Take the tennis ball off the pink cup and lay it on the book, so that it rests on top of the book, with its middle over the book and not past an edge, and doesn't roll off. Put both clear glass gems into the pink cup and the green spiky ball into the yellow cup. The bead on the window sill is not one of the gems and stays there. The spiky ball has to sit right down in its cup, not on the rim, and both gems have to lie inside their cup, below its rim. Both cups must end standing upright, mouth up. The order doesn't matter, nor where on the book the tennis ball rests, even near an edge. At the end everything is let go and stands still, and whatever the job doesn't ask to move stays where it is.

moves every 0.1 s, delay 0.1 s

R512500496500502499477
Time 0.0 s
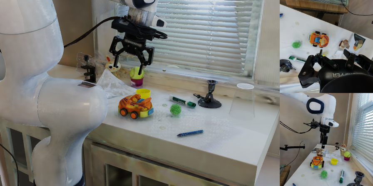C520 R487578508476597503406476526085e454482400

R525500492499504497477
R545502486498508494480
R561503481498512492489
R571506479497516489500
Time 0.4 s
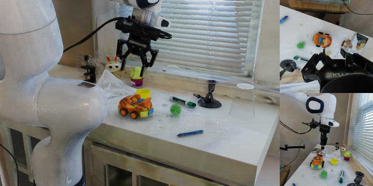C520 R496578505480598503407480530064e454482400

R576510478496518488500
R574518479496519487500
R571525481496519488500
R558533485496516489500
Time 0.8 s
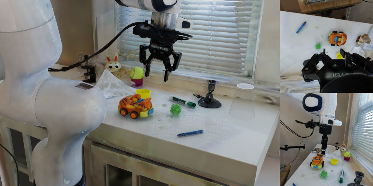C520 R518582498492600503412491547064e456482403

R546540488496514491500
R528539492497510494500
R516536495498506496500
R509523497499504497500
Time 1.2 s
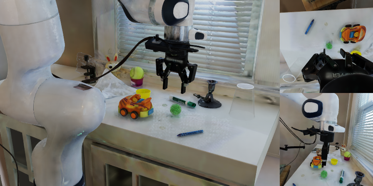C520 R528593495498600500417498556064e458482408

R506512497500503498500
R505503497
R504499496
R504499496
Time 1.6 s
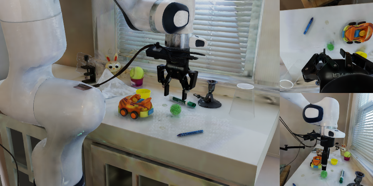C520 R529596495498600500418499557064e459482411

R503499496
R502499496
R501499497
R499499498
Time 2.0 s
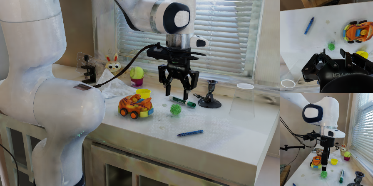C520 R530596495499600500419500558064e459482411

R498499499
R498499499
hold
hold
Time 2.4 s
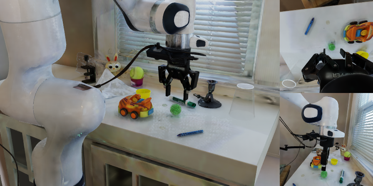C520 R530596494500600500419500558064e459482410

hold
hold
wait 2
R499509500
R498516499
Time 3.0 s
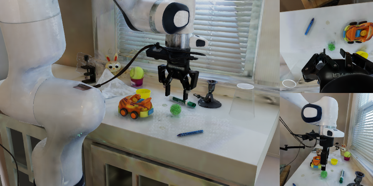C520 R530596494500600501419500558064e459482410

R498519499
R499521500
R501519501
R502518502
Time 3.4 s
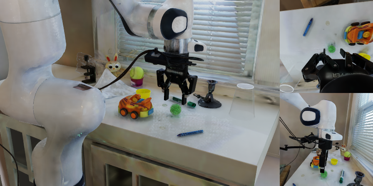C520 R529601493500600501419500558064e459482411

R503516503
R503512503
R502511503
R502511503
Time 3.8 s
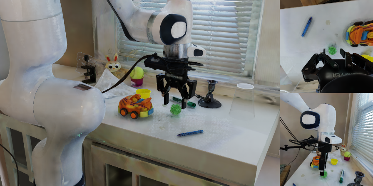C520 R529604493501600500419500558064e460483412

R502512503
R502511503
R502509503
R502507503
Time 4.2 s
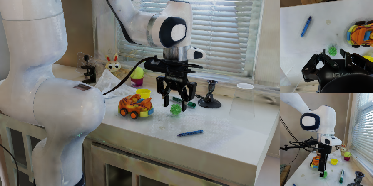C520 R529606493501600500419501558064e460483413

R502505503
R502505503500500501460
R501505503500500501460
R502503503500499501460
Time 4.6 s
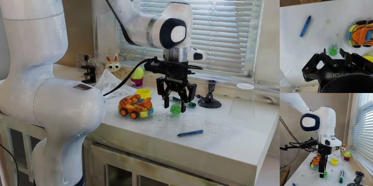C520 R529607493501600500419501559052e461483414

R502502503500499501460
R502500503500499501460
R502499502500499500465
R501499502500499500467
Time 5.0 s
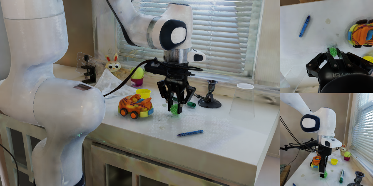C520 R529607493500600500419500559033e461483415

R501500502500499500467
R501500502500499500467
R501500502
hold
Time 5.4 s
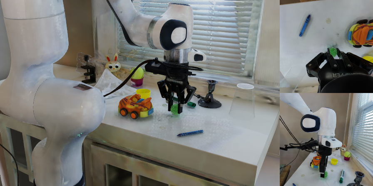C520 R529607494500600500419500558033e461483415

hold
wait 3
R499493500
R499487500
R496474503499501500490
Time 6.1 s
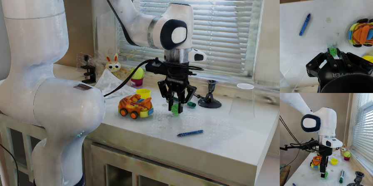C520 R530607494501600501418500558033e461483415

R492463505499502501490
R480460520499506501490
R469461533500510500490
R457470546499513500490
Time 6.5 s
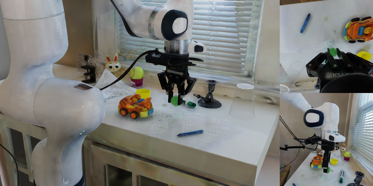C520 R528598500500600501420500560033e460483415

R451479553499515500490
R452488554498516500490
R456494554498516500490
R463500549497515501490
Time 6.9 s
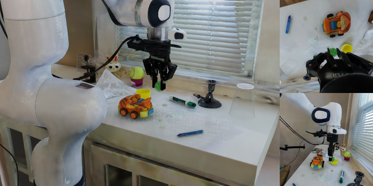C520 R512593517500600502428499569033e459483418

R469503544497513501490
R478508532497510500490
R485511523497507500490
R492508511498505500490
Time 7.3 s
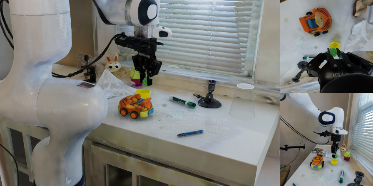C520 R504595529500600501433499574033e459484425

R497504505498504500490
R499499501499504500490
R499497500500504500490
R499496499500504500490
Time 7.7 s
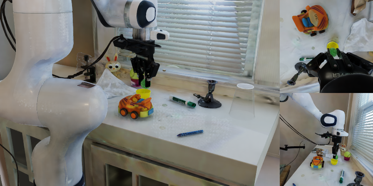C520 R503597531500600500434500575033e459485429

R499497498499504500490
R499497498
R499498497
R500498496
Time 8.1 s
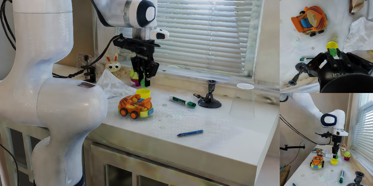C520 R503596532500600500436500577033e459485429

R501499496
R501499497
R501499498
R500498499
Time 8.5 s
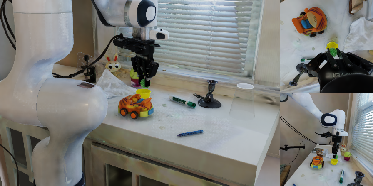C520 R503596531499600500437500578033e459485429

hold
hold
hold
hold
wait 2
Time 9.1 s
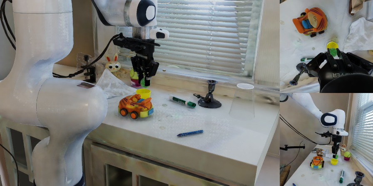C520 R503596531500600499437500577033e459485428

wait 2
R499506500
R498511502
R498515502
R498518502
R499518503
R500517504
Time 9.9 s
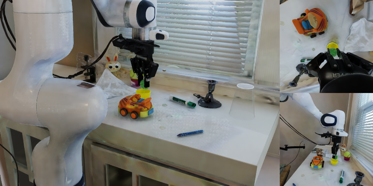C520 R502598530499600498436501577033e459485429

R500514505
R500511505
R500509505
R501509505
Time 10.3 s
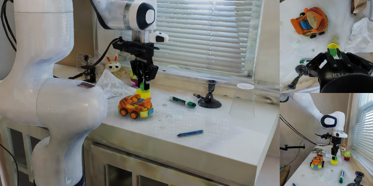C520 R502599530500600498436501577033e460486430

R500508504502500499519
R500507503501500500519
R499504502501500500519
R499501501501500500513
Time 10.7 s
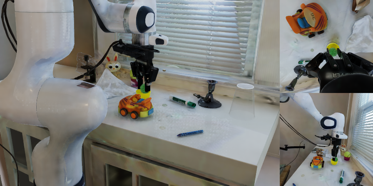C520 R503602531500600499436501577047e460486431

R499493501
R498486500
R498472504500501500500
R497460507500503500500
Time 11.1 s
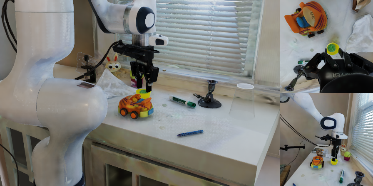C520 R503601532501600500437500577052e460486430

R493452523500506499500
R490450537500508498500
R488458553500511497534
R487469564500512497534
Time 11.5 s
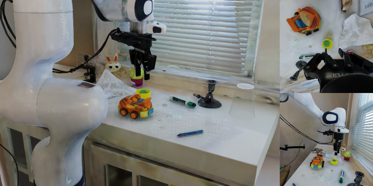C520 R500587541502600504443498582054e459486432

R489484571499513496532
R492494574498513496523
R494502569497511497515
R496504564497509498506
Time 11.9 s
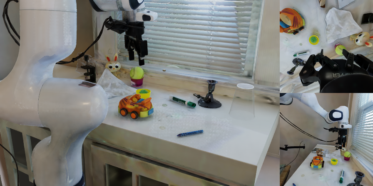C520 R495583560506600506454497589087e459490442

R500508549497506498500
R502511536497504498500
R503508520497502499500
R503503510497501499500
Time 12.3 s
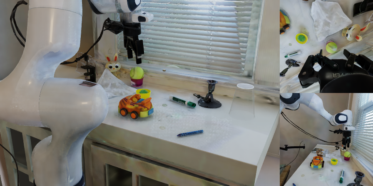C520 R493587572507600506458498591086e460496452

R503497504
R503494501
R502494499
R502496499
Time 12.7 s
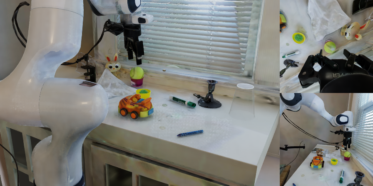C520 R494587573507600505459498591086e460498455

R502498500
hold
R501501501
hold
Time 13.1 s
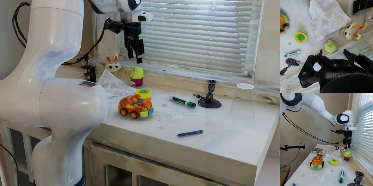C520 R494586573508600503459500591086e460499455

hold
hold
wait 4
R502506496500492500491
R503512494500483500491
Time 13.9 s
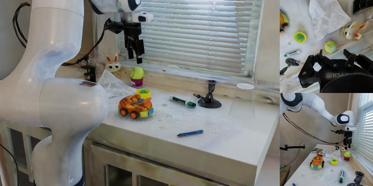C520 R494586574508600503458501591084e460499456

R503518494500476500494
R504523496501472501500
R504525498502476501500
R502525499502482501500
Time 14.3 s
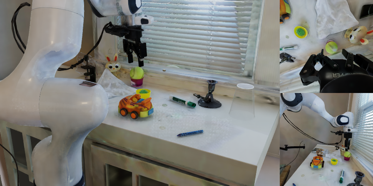C520 R496591572508600503439503579078e460499456

R500523500502487502500
R498519501502490502500
R498516502503492502500
R498514502503494502500
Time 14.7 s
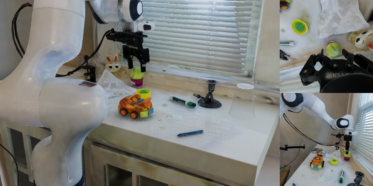C520 R496596572508600503433503574078e461500457

R499513501503496502500
R499513501503496502500
R499510501503496502500
R498508501503497502500
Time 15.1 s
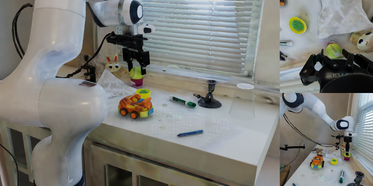C520 R496599572508600503432503573078e461501458

R498506501503497502500
R498505501503497502500
R498505500503497502460
R498505500503497502460
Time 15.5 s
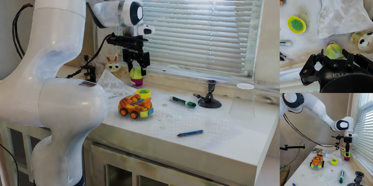C520 R496600573508600504431503573075e462501458

R498504499502498502460
R498502498501498502460
R498500498501499502460
R498500498500500501460
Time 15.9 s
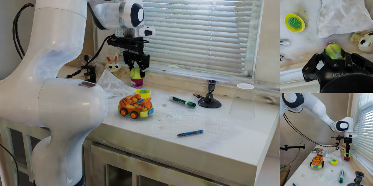C520 R496601573507600506430501571062e462501458

R498500498500500501460
R498500498
R498500498
R498500498
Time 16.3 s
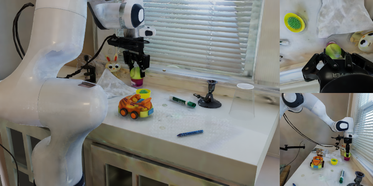C520 R496601573506600506430500571062e462501457

R498500498
R499500498
hold
hold
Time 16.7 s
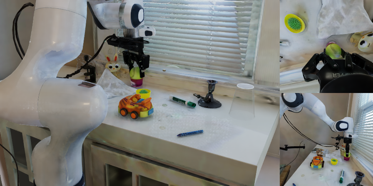C520 R496601573506600506430500571062e462500456

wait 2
R500494499
R499488499
R499474497
R498461496
R490449488
R481442481500499500490
R466451470499499500490
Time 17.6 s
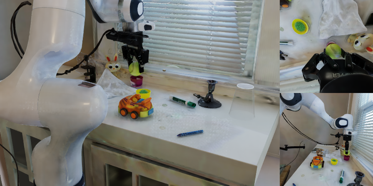C520 R494591570505600506429500571062e461496452

R454462460499499501490
R444477454498499501490
R440486452
R438492455498500501490
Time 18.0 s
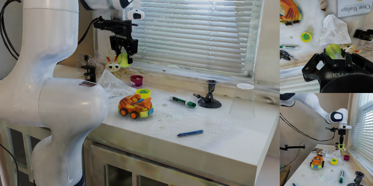C520 R478582559503600504426500568062e456490441

R438495459
R437497465499501500490
R437498471500501500490
R436502478500501500490
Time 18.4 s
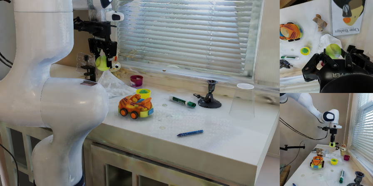C520 R457583547502600500424501565062e452486431

R435505484501501501490
R438512491
R440518496502502501490
R453524501502502501490
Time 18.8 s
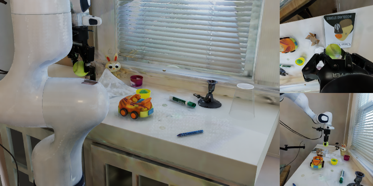C520 R437588541501600499423502563062e449485428

R464529505
R479528509502503501490
R490526512501503500490
R496519514502503500490
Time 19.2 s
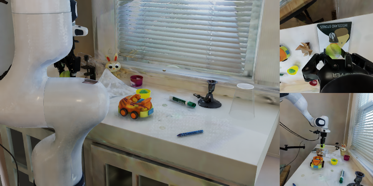C520 R428597538500600498422501563062e447485429

R498512515502503500490
R498507515502503500490
R499504515502503500490
R499502515503503500490
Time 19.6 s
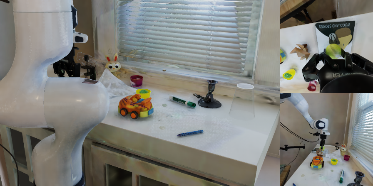C520 R428602538500600497422502563062e447486432

R499501514503503500490
R499500514503503500490
R499499513502503500490
R499500513502503500490
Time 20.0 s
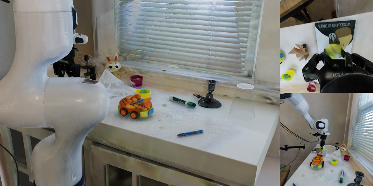C520 R428602539500600498422501563062e447486433

R499500513502503500490
R499500513502503500525
R499501512502503500525
R500501510501502499525
R500500508501501499519
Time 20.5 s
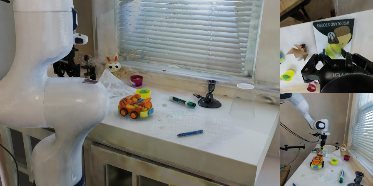C520 R427603540499600500424500565076e447486433

R501498506500500499511
R501497504
R502497501
R502498499
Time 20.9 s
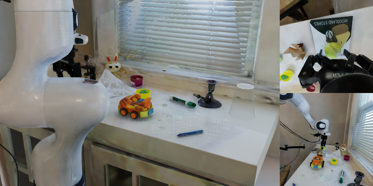C520 R427603543499600501424499565087e447487435

R501499497
R501499496
R501499496
R501499497
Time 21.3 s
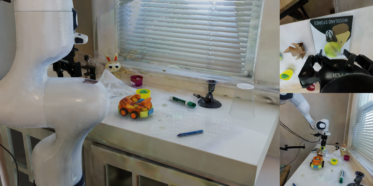C520 R427603542500600500424500565087e447487435

R501499498
hold
hold
hold
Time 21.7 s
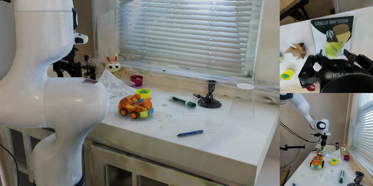C520 R427603542500600500424500565087e447487435

R500492499
R500485499
R500470499
R500458499
R511449489
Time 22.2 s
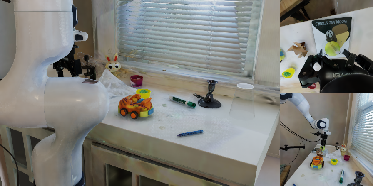C520 R428597542501600499424501565087e447486432

R522445480
R537455465501500501460
R548466455501499502460
R556480446501498502460
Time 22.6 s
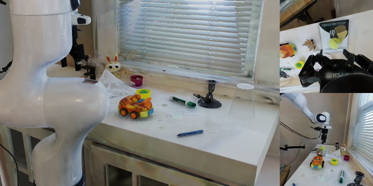C520 R436582537502600499425502566074e448484422

R558491440501498502465
R557497438501497503474
R556500438501497503483
R556502438502497502492
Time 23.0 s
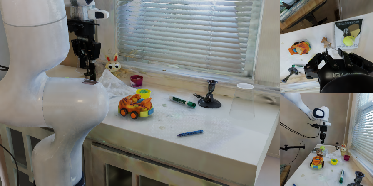C520 R455579522502600498425503567039e450482407

R556503439502497502500
R557503440502497501500
R557503441503497501500
R556503442503497500500
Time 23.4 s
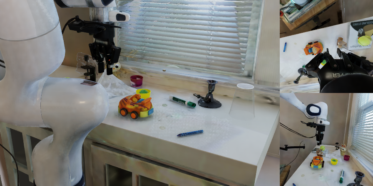C520 R474579506500600498426502567039e451483393

R556504442503497500500
R555506443503497500500
R555508444503497500500
R554513445502497500500
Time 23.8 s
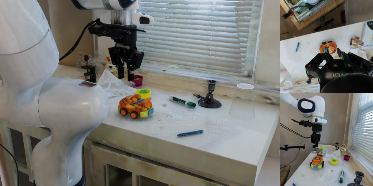C520 R492579490500600498426501567039e450486382

R553517446502496500500
R550525450502496500500
R548532454503496500500
R538540465503497499500
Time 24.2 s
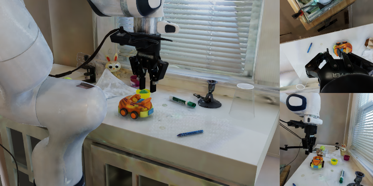C520 R509585474499600497426501567039e449487377

R530545475504497499500
R518542487503497499500
R511538495502497499500
R506526500502497498500
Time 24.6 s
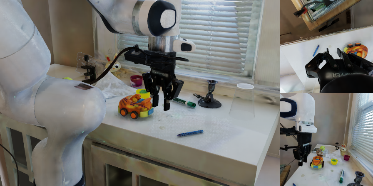C520 R515596467498600498426500567039e449487378

R505516501502497498500
R505509501502497498500
R505505501503497498500
R505503501503497498500
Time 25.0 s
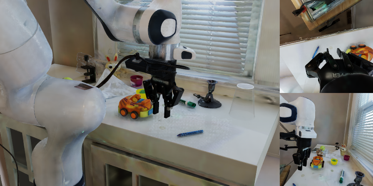C520 R515599467498600497425500567039e450486380

R505503501503497498500
R503503500502498498500
R501503500
hold
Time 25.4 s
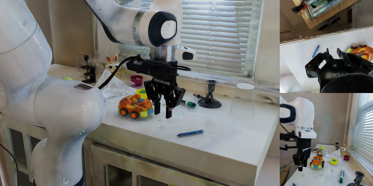C520 R517600467500600500424500565039e450486381

hold
hold
hold
hold
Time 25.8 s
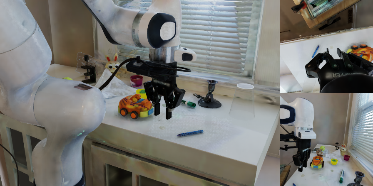C520 R517600468500600500424500565039e449486381

hold
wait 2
R500508500
R499515500
R499519500
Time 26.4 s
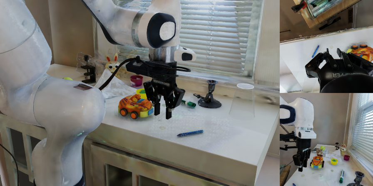C520 R516602468501600500424500564039e449486382

R500521500
R501520500
R503518500
R503515499
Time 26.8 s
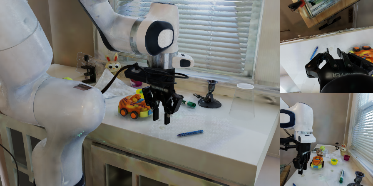C520 R516606468501600500423501564039e450485384

R503514499
R503513499
R503512499
R503510499
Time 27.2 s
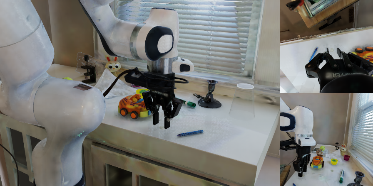C520 R516609468501600500424501565039e451485386

R503507499
R502505500500500501493
R502504500500500501493
R502503500500500501486
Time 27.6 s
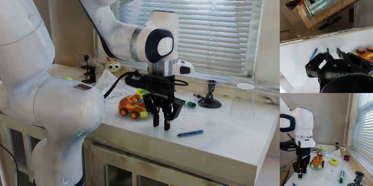C520 R516610468501600500424501565031e452484387

R502502500500500501491
R501501501500500501469
R500499502500499501476
R500499503500499500479
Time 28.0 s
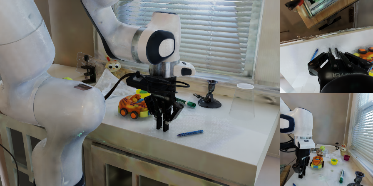C520 R517611467500600500424500565018e452484387

R500499502500500500481
R500499502500500500481
R500499501500500500481
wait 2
R500492501
R501486501
R501472503
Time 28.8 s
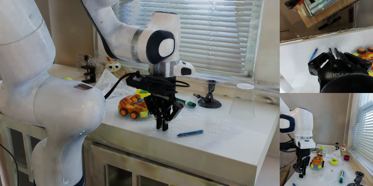C520 R517610468501600500424500565018e453484387

R501460505
R503453522501500500490
R506451538
R506459555502500500490
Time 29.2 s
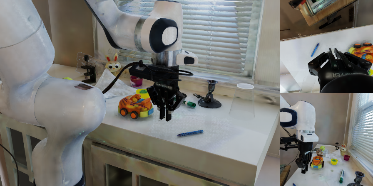C520 R520600473502600502423500564018e453485386

R507469565501500500490
R506481572499500500490
R506490575498500500490
R503495578498501499490
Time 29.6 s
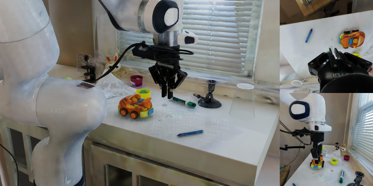C520 R522590495503600507421498561018e457483397

R502498580499501499490
R497500582500501498490
R494502582501501498490
R488503582501501498490
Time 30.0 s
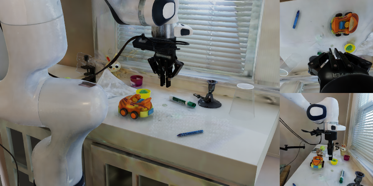C520 R521589515506600508420500560018e459483413

R484503581501501499490
R479503580502501499490
R476503579502501499490
R471504576502501499490
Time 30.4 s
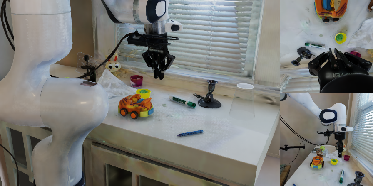C520 R515590540508599510418501558018e460486430

R467505575502501499490
R462508572
R460511569502502500490
R462515560502502501490
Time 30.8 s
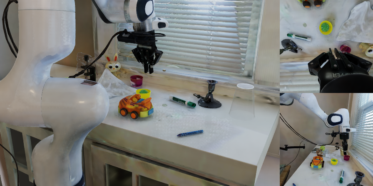C520 R504591559511599513417502556018e458491442

R465518552502502501490
R475521538501503501490
R483522527501503502490
R490516517501503502490
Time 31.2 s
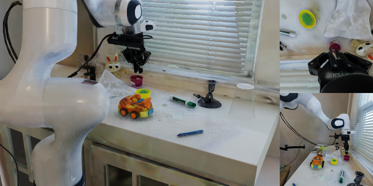C520 R497596569512598514417502556018e457495450

R494510510501503502490
R495504506500503503490
R494500504500503503490
R494500503500503503490
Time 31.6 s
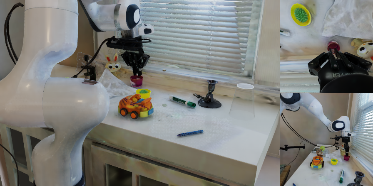C520 R497598572512598514417502556018e456496453

R494501501500503503490
R495502500500503503490
R496502499
R499501499
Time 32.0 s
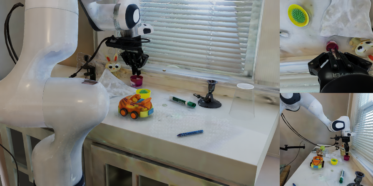C520 R495598572510598515418500558018e457497453

hold
hold
hold
hold
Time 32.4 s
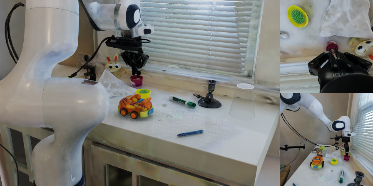C520 R495598572510598514419500558018e457497453

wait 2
R501505499
R502510499
R502513499
R502514500
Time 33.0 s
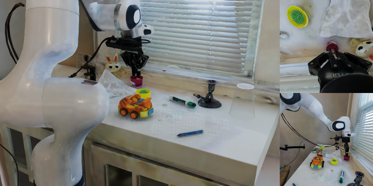C520 R495600572510599513419500559018e457497454

R502512501
R502509503
R502506503
R502503503
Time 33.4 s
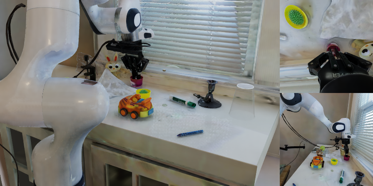C520 R495603571509599512419501559018e457498455

R502502503
R502501503
R501502503502499499514
R501502502
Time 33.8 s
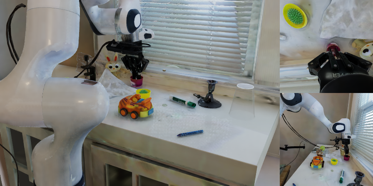C520 R496603572510599513419500559018e457498455

R500502500
R500502500501499499496
R499498496500499500490
R498493495500499500490
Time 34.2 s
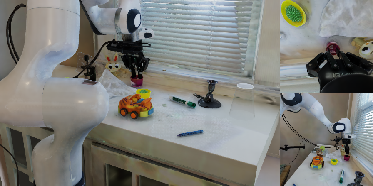C520 R496603573510599514419500559022e457498455

R498479491
R498466488499499500500
R506463469498498501500
R514464451496497501500
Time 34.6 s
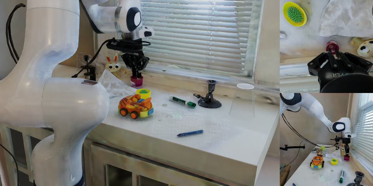C520 R496598572509598515419499559021e458496452

R524474433495496502519
R530483421494495502519
R531491415493495503516
R529495414493494503507
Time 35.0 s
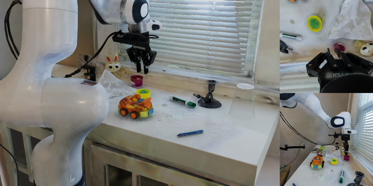C520 R505592556507599510418500557040e459491443

R526498415493494503500
R524499417494494503500
R524502419494494503500
R523504421495494503500
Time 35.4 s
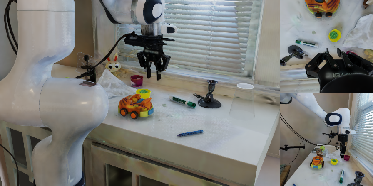C520 R515594536503600505416500555040e461487433

R520508430495495503500
R516511438496495502500
R509514454497496501500
R504516467498497501500
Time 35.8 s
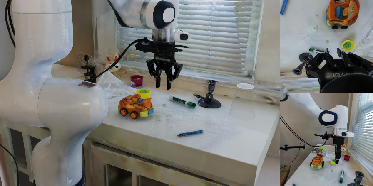C520 R522598519500600500415500553040e462485426

R501510480500497500500
R500505487501497499500
R500500491501497499500
R500497493
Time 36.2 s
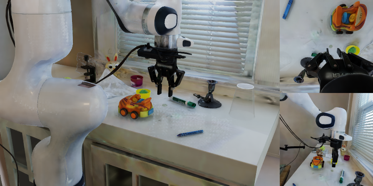C520 R522601515499600499415500552040e462485425

R501496493
R501496493
R501496493
R500497495
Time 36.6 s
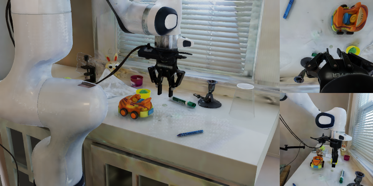C520 R522601514499600499414500551040e462485424

R498498497
R498499500
R498501501
R500501502
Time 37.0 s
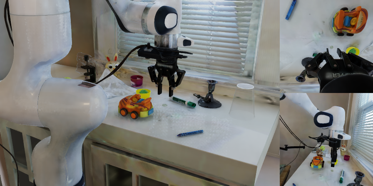C520 R522600513500600500413500550040e462484422

R501501501
R502501501
R502501501
R501501501
R501501501
R501501501
R501501501
R501501501
R501501501
R501501501
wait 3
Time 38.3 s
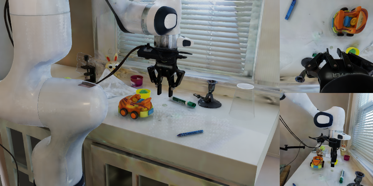C520 R522600513500600500413500550040e462484423

hold
R501499502
R501499502
R501508501
R500516501
R500519500
R498521499
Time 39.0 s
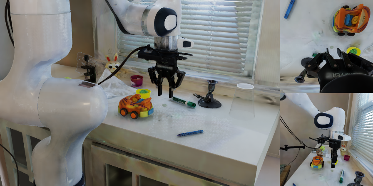C520 R523603514501600499413501550040e462485424

R497519499
R496516498
R495514498
R494512498
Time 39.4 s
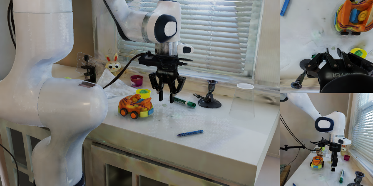C520 R523607514502600498413502550040e463486428

R493512498
R493511498
R493508498
R493506498
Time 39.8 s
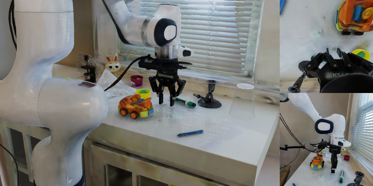C520 R523610514502600498414502551040e463486429

R493504499502500502493
R493503499502500502493
R493502498502500502486
R493502498502500502491
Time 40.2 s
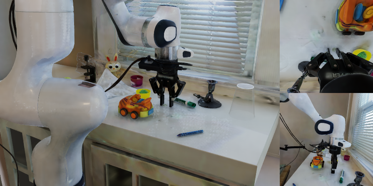C520 R523611514502600499414502551030e463486429

R494501498502500502469
R495500498501499501476
R495500497501499501479
R496500497501499501482
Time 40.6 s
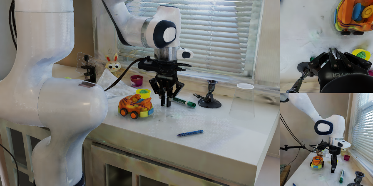C520 R523611514501600500414501551017e463486429

R496500497500499501482
R497500497500499501482
R498500498
R499500498
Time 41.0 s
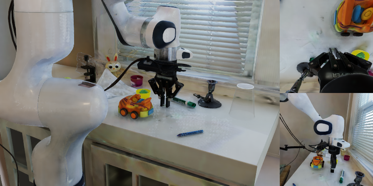C520 R522611514500600500414500551017e463486428

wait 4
R500494500
R500488500
R500475504
R500463508
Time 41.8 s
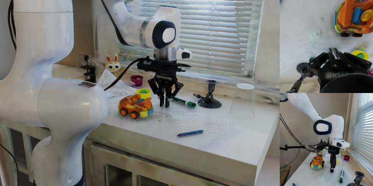C520 R521610513500600500414500550017e463485427

R499458528501500499490
R499458545502501497490
R494467561503501496490
R490476571503502496490
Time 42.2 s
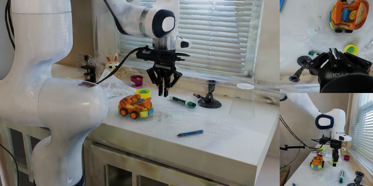C520 R520599522501600505413498549017e462485427

R485486576503503496490
R483493578502503496490
R479498578502503496490
R476500578503503496490
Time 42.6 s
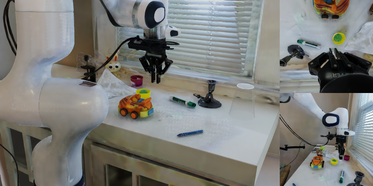C520 R512595541504600509412499548017e460487434

R472501576504503496490
R470501574504503496490
R471503565504504496490
R473505558503504497490
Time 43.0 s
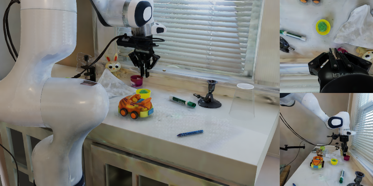C520 R501595559506599513412499548017e459491443

R481508546502503497490
R487511536501503497490
R496508526501503498490
R501505519501503498490
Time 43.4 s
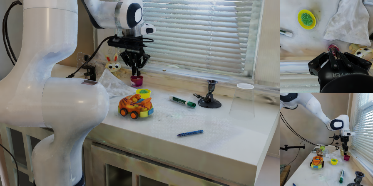C520 R495598568507599514412499548017e457494449

R503501515501503498490
R503499514501503498490
R503499513501503498490
R503499512500503498490
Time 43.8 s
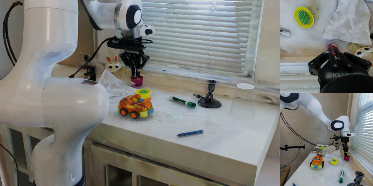C520 R495598569507599515413499549017e457495451

R503500511
R502501508
R502502503
hold
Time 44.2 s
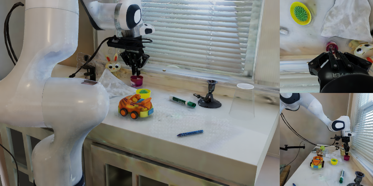C520 R495598572509598515414500551017e457496452

R501499497
R501498496
R500498496
R500498496
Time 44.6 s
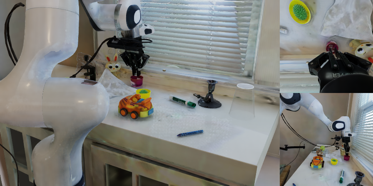C520 R495598572509598515414501551017e457497453

R499498497
R499498497
R499498498
R499498498
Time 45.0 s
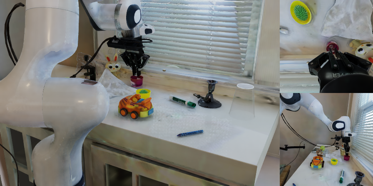C520 R495598572509599514414501551017e457497453

R499498498
R499499498
R499499498
hold
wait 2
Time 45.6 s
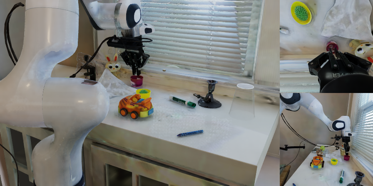C520 R495598572509599514414501551017e457496453

R500501498
R500506500
R500511501
R501514502
R501516504
R502515506
R502513508
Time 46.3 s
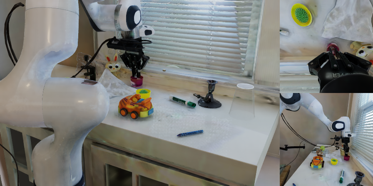C520 R495601570509599512414501551017e457497453

R502511509
R502509510
R502508509
R502507509503499500490
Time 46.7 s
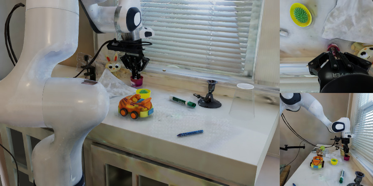C520 R495602570509599512414502551017e457497454

R502507509503499500514
R502507509
R501507507
R500505505501500501496
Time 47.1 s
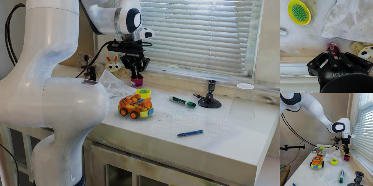C520 R496602572510598514414501551031e457497454

R499498502500500501491
R498492500500500501491
R498478498
R497465496
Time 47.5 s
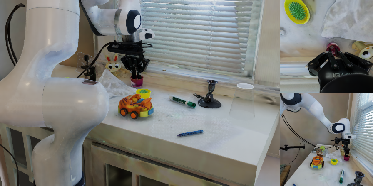C520 R496603572510598515414501551021e457497454

R497451491
R497442485
R500443481499499501540
R503449479498499500540
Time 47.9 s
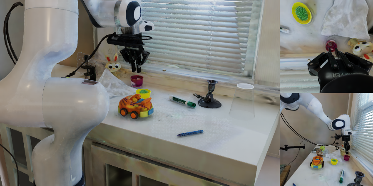C520 R495591571508598517414499551024e457495450

R504465481498499499540
R504480485497500499540
R503490489497500499540
R503495490497500499537
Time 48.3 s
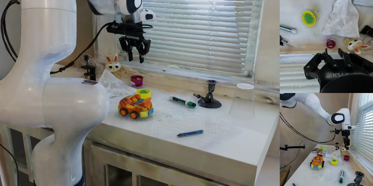C520 R495583569508598517414498551058e457492445

R503495491497500499528
R503495491497500498520
R503495493498500499512
R501494495
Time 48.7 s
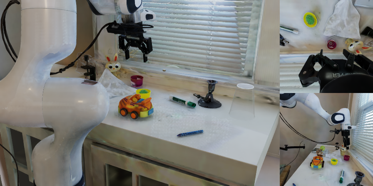C520 R496583567508599515414500550086e457492445

R500495497
R499496499
hold
hold
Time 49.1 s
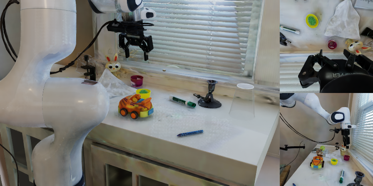C520 R496582567508599515414500550086e457491444

R499502501
R499502501
R499502501
R499502501
R500502501
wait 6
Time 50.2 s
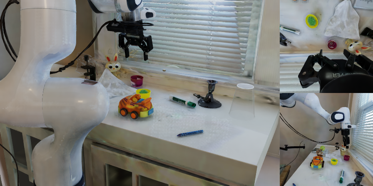C520 R496582567508599514414500551086e457491444

hold
hold
hold
hold
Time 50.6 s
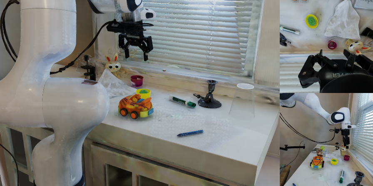C520 R496582567508599514414500551086e457491444

hold
hold
hold
hold
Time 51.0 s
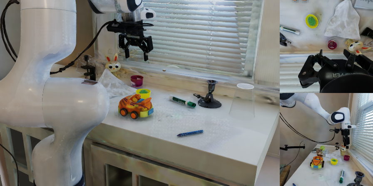C520 R496582567508599514414500551086e457491444

hold
hold
hold
hold
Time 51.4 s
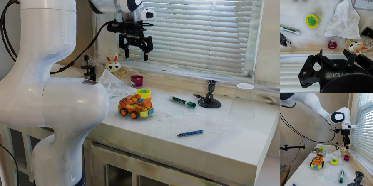C520 R496582567508599514414500551086e457491444

done
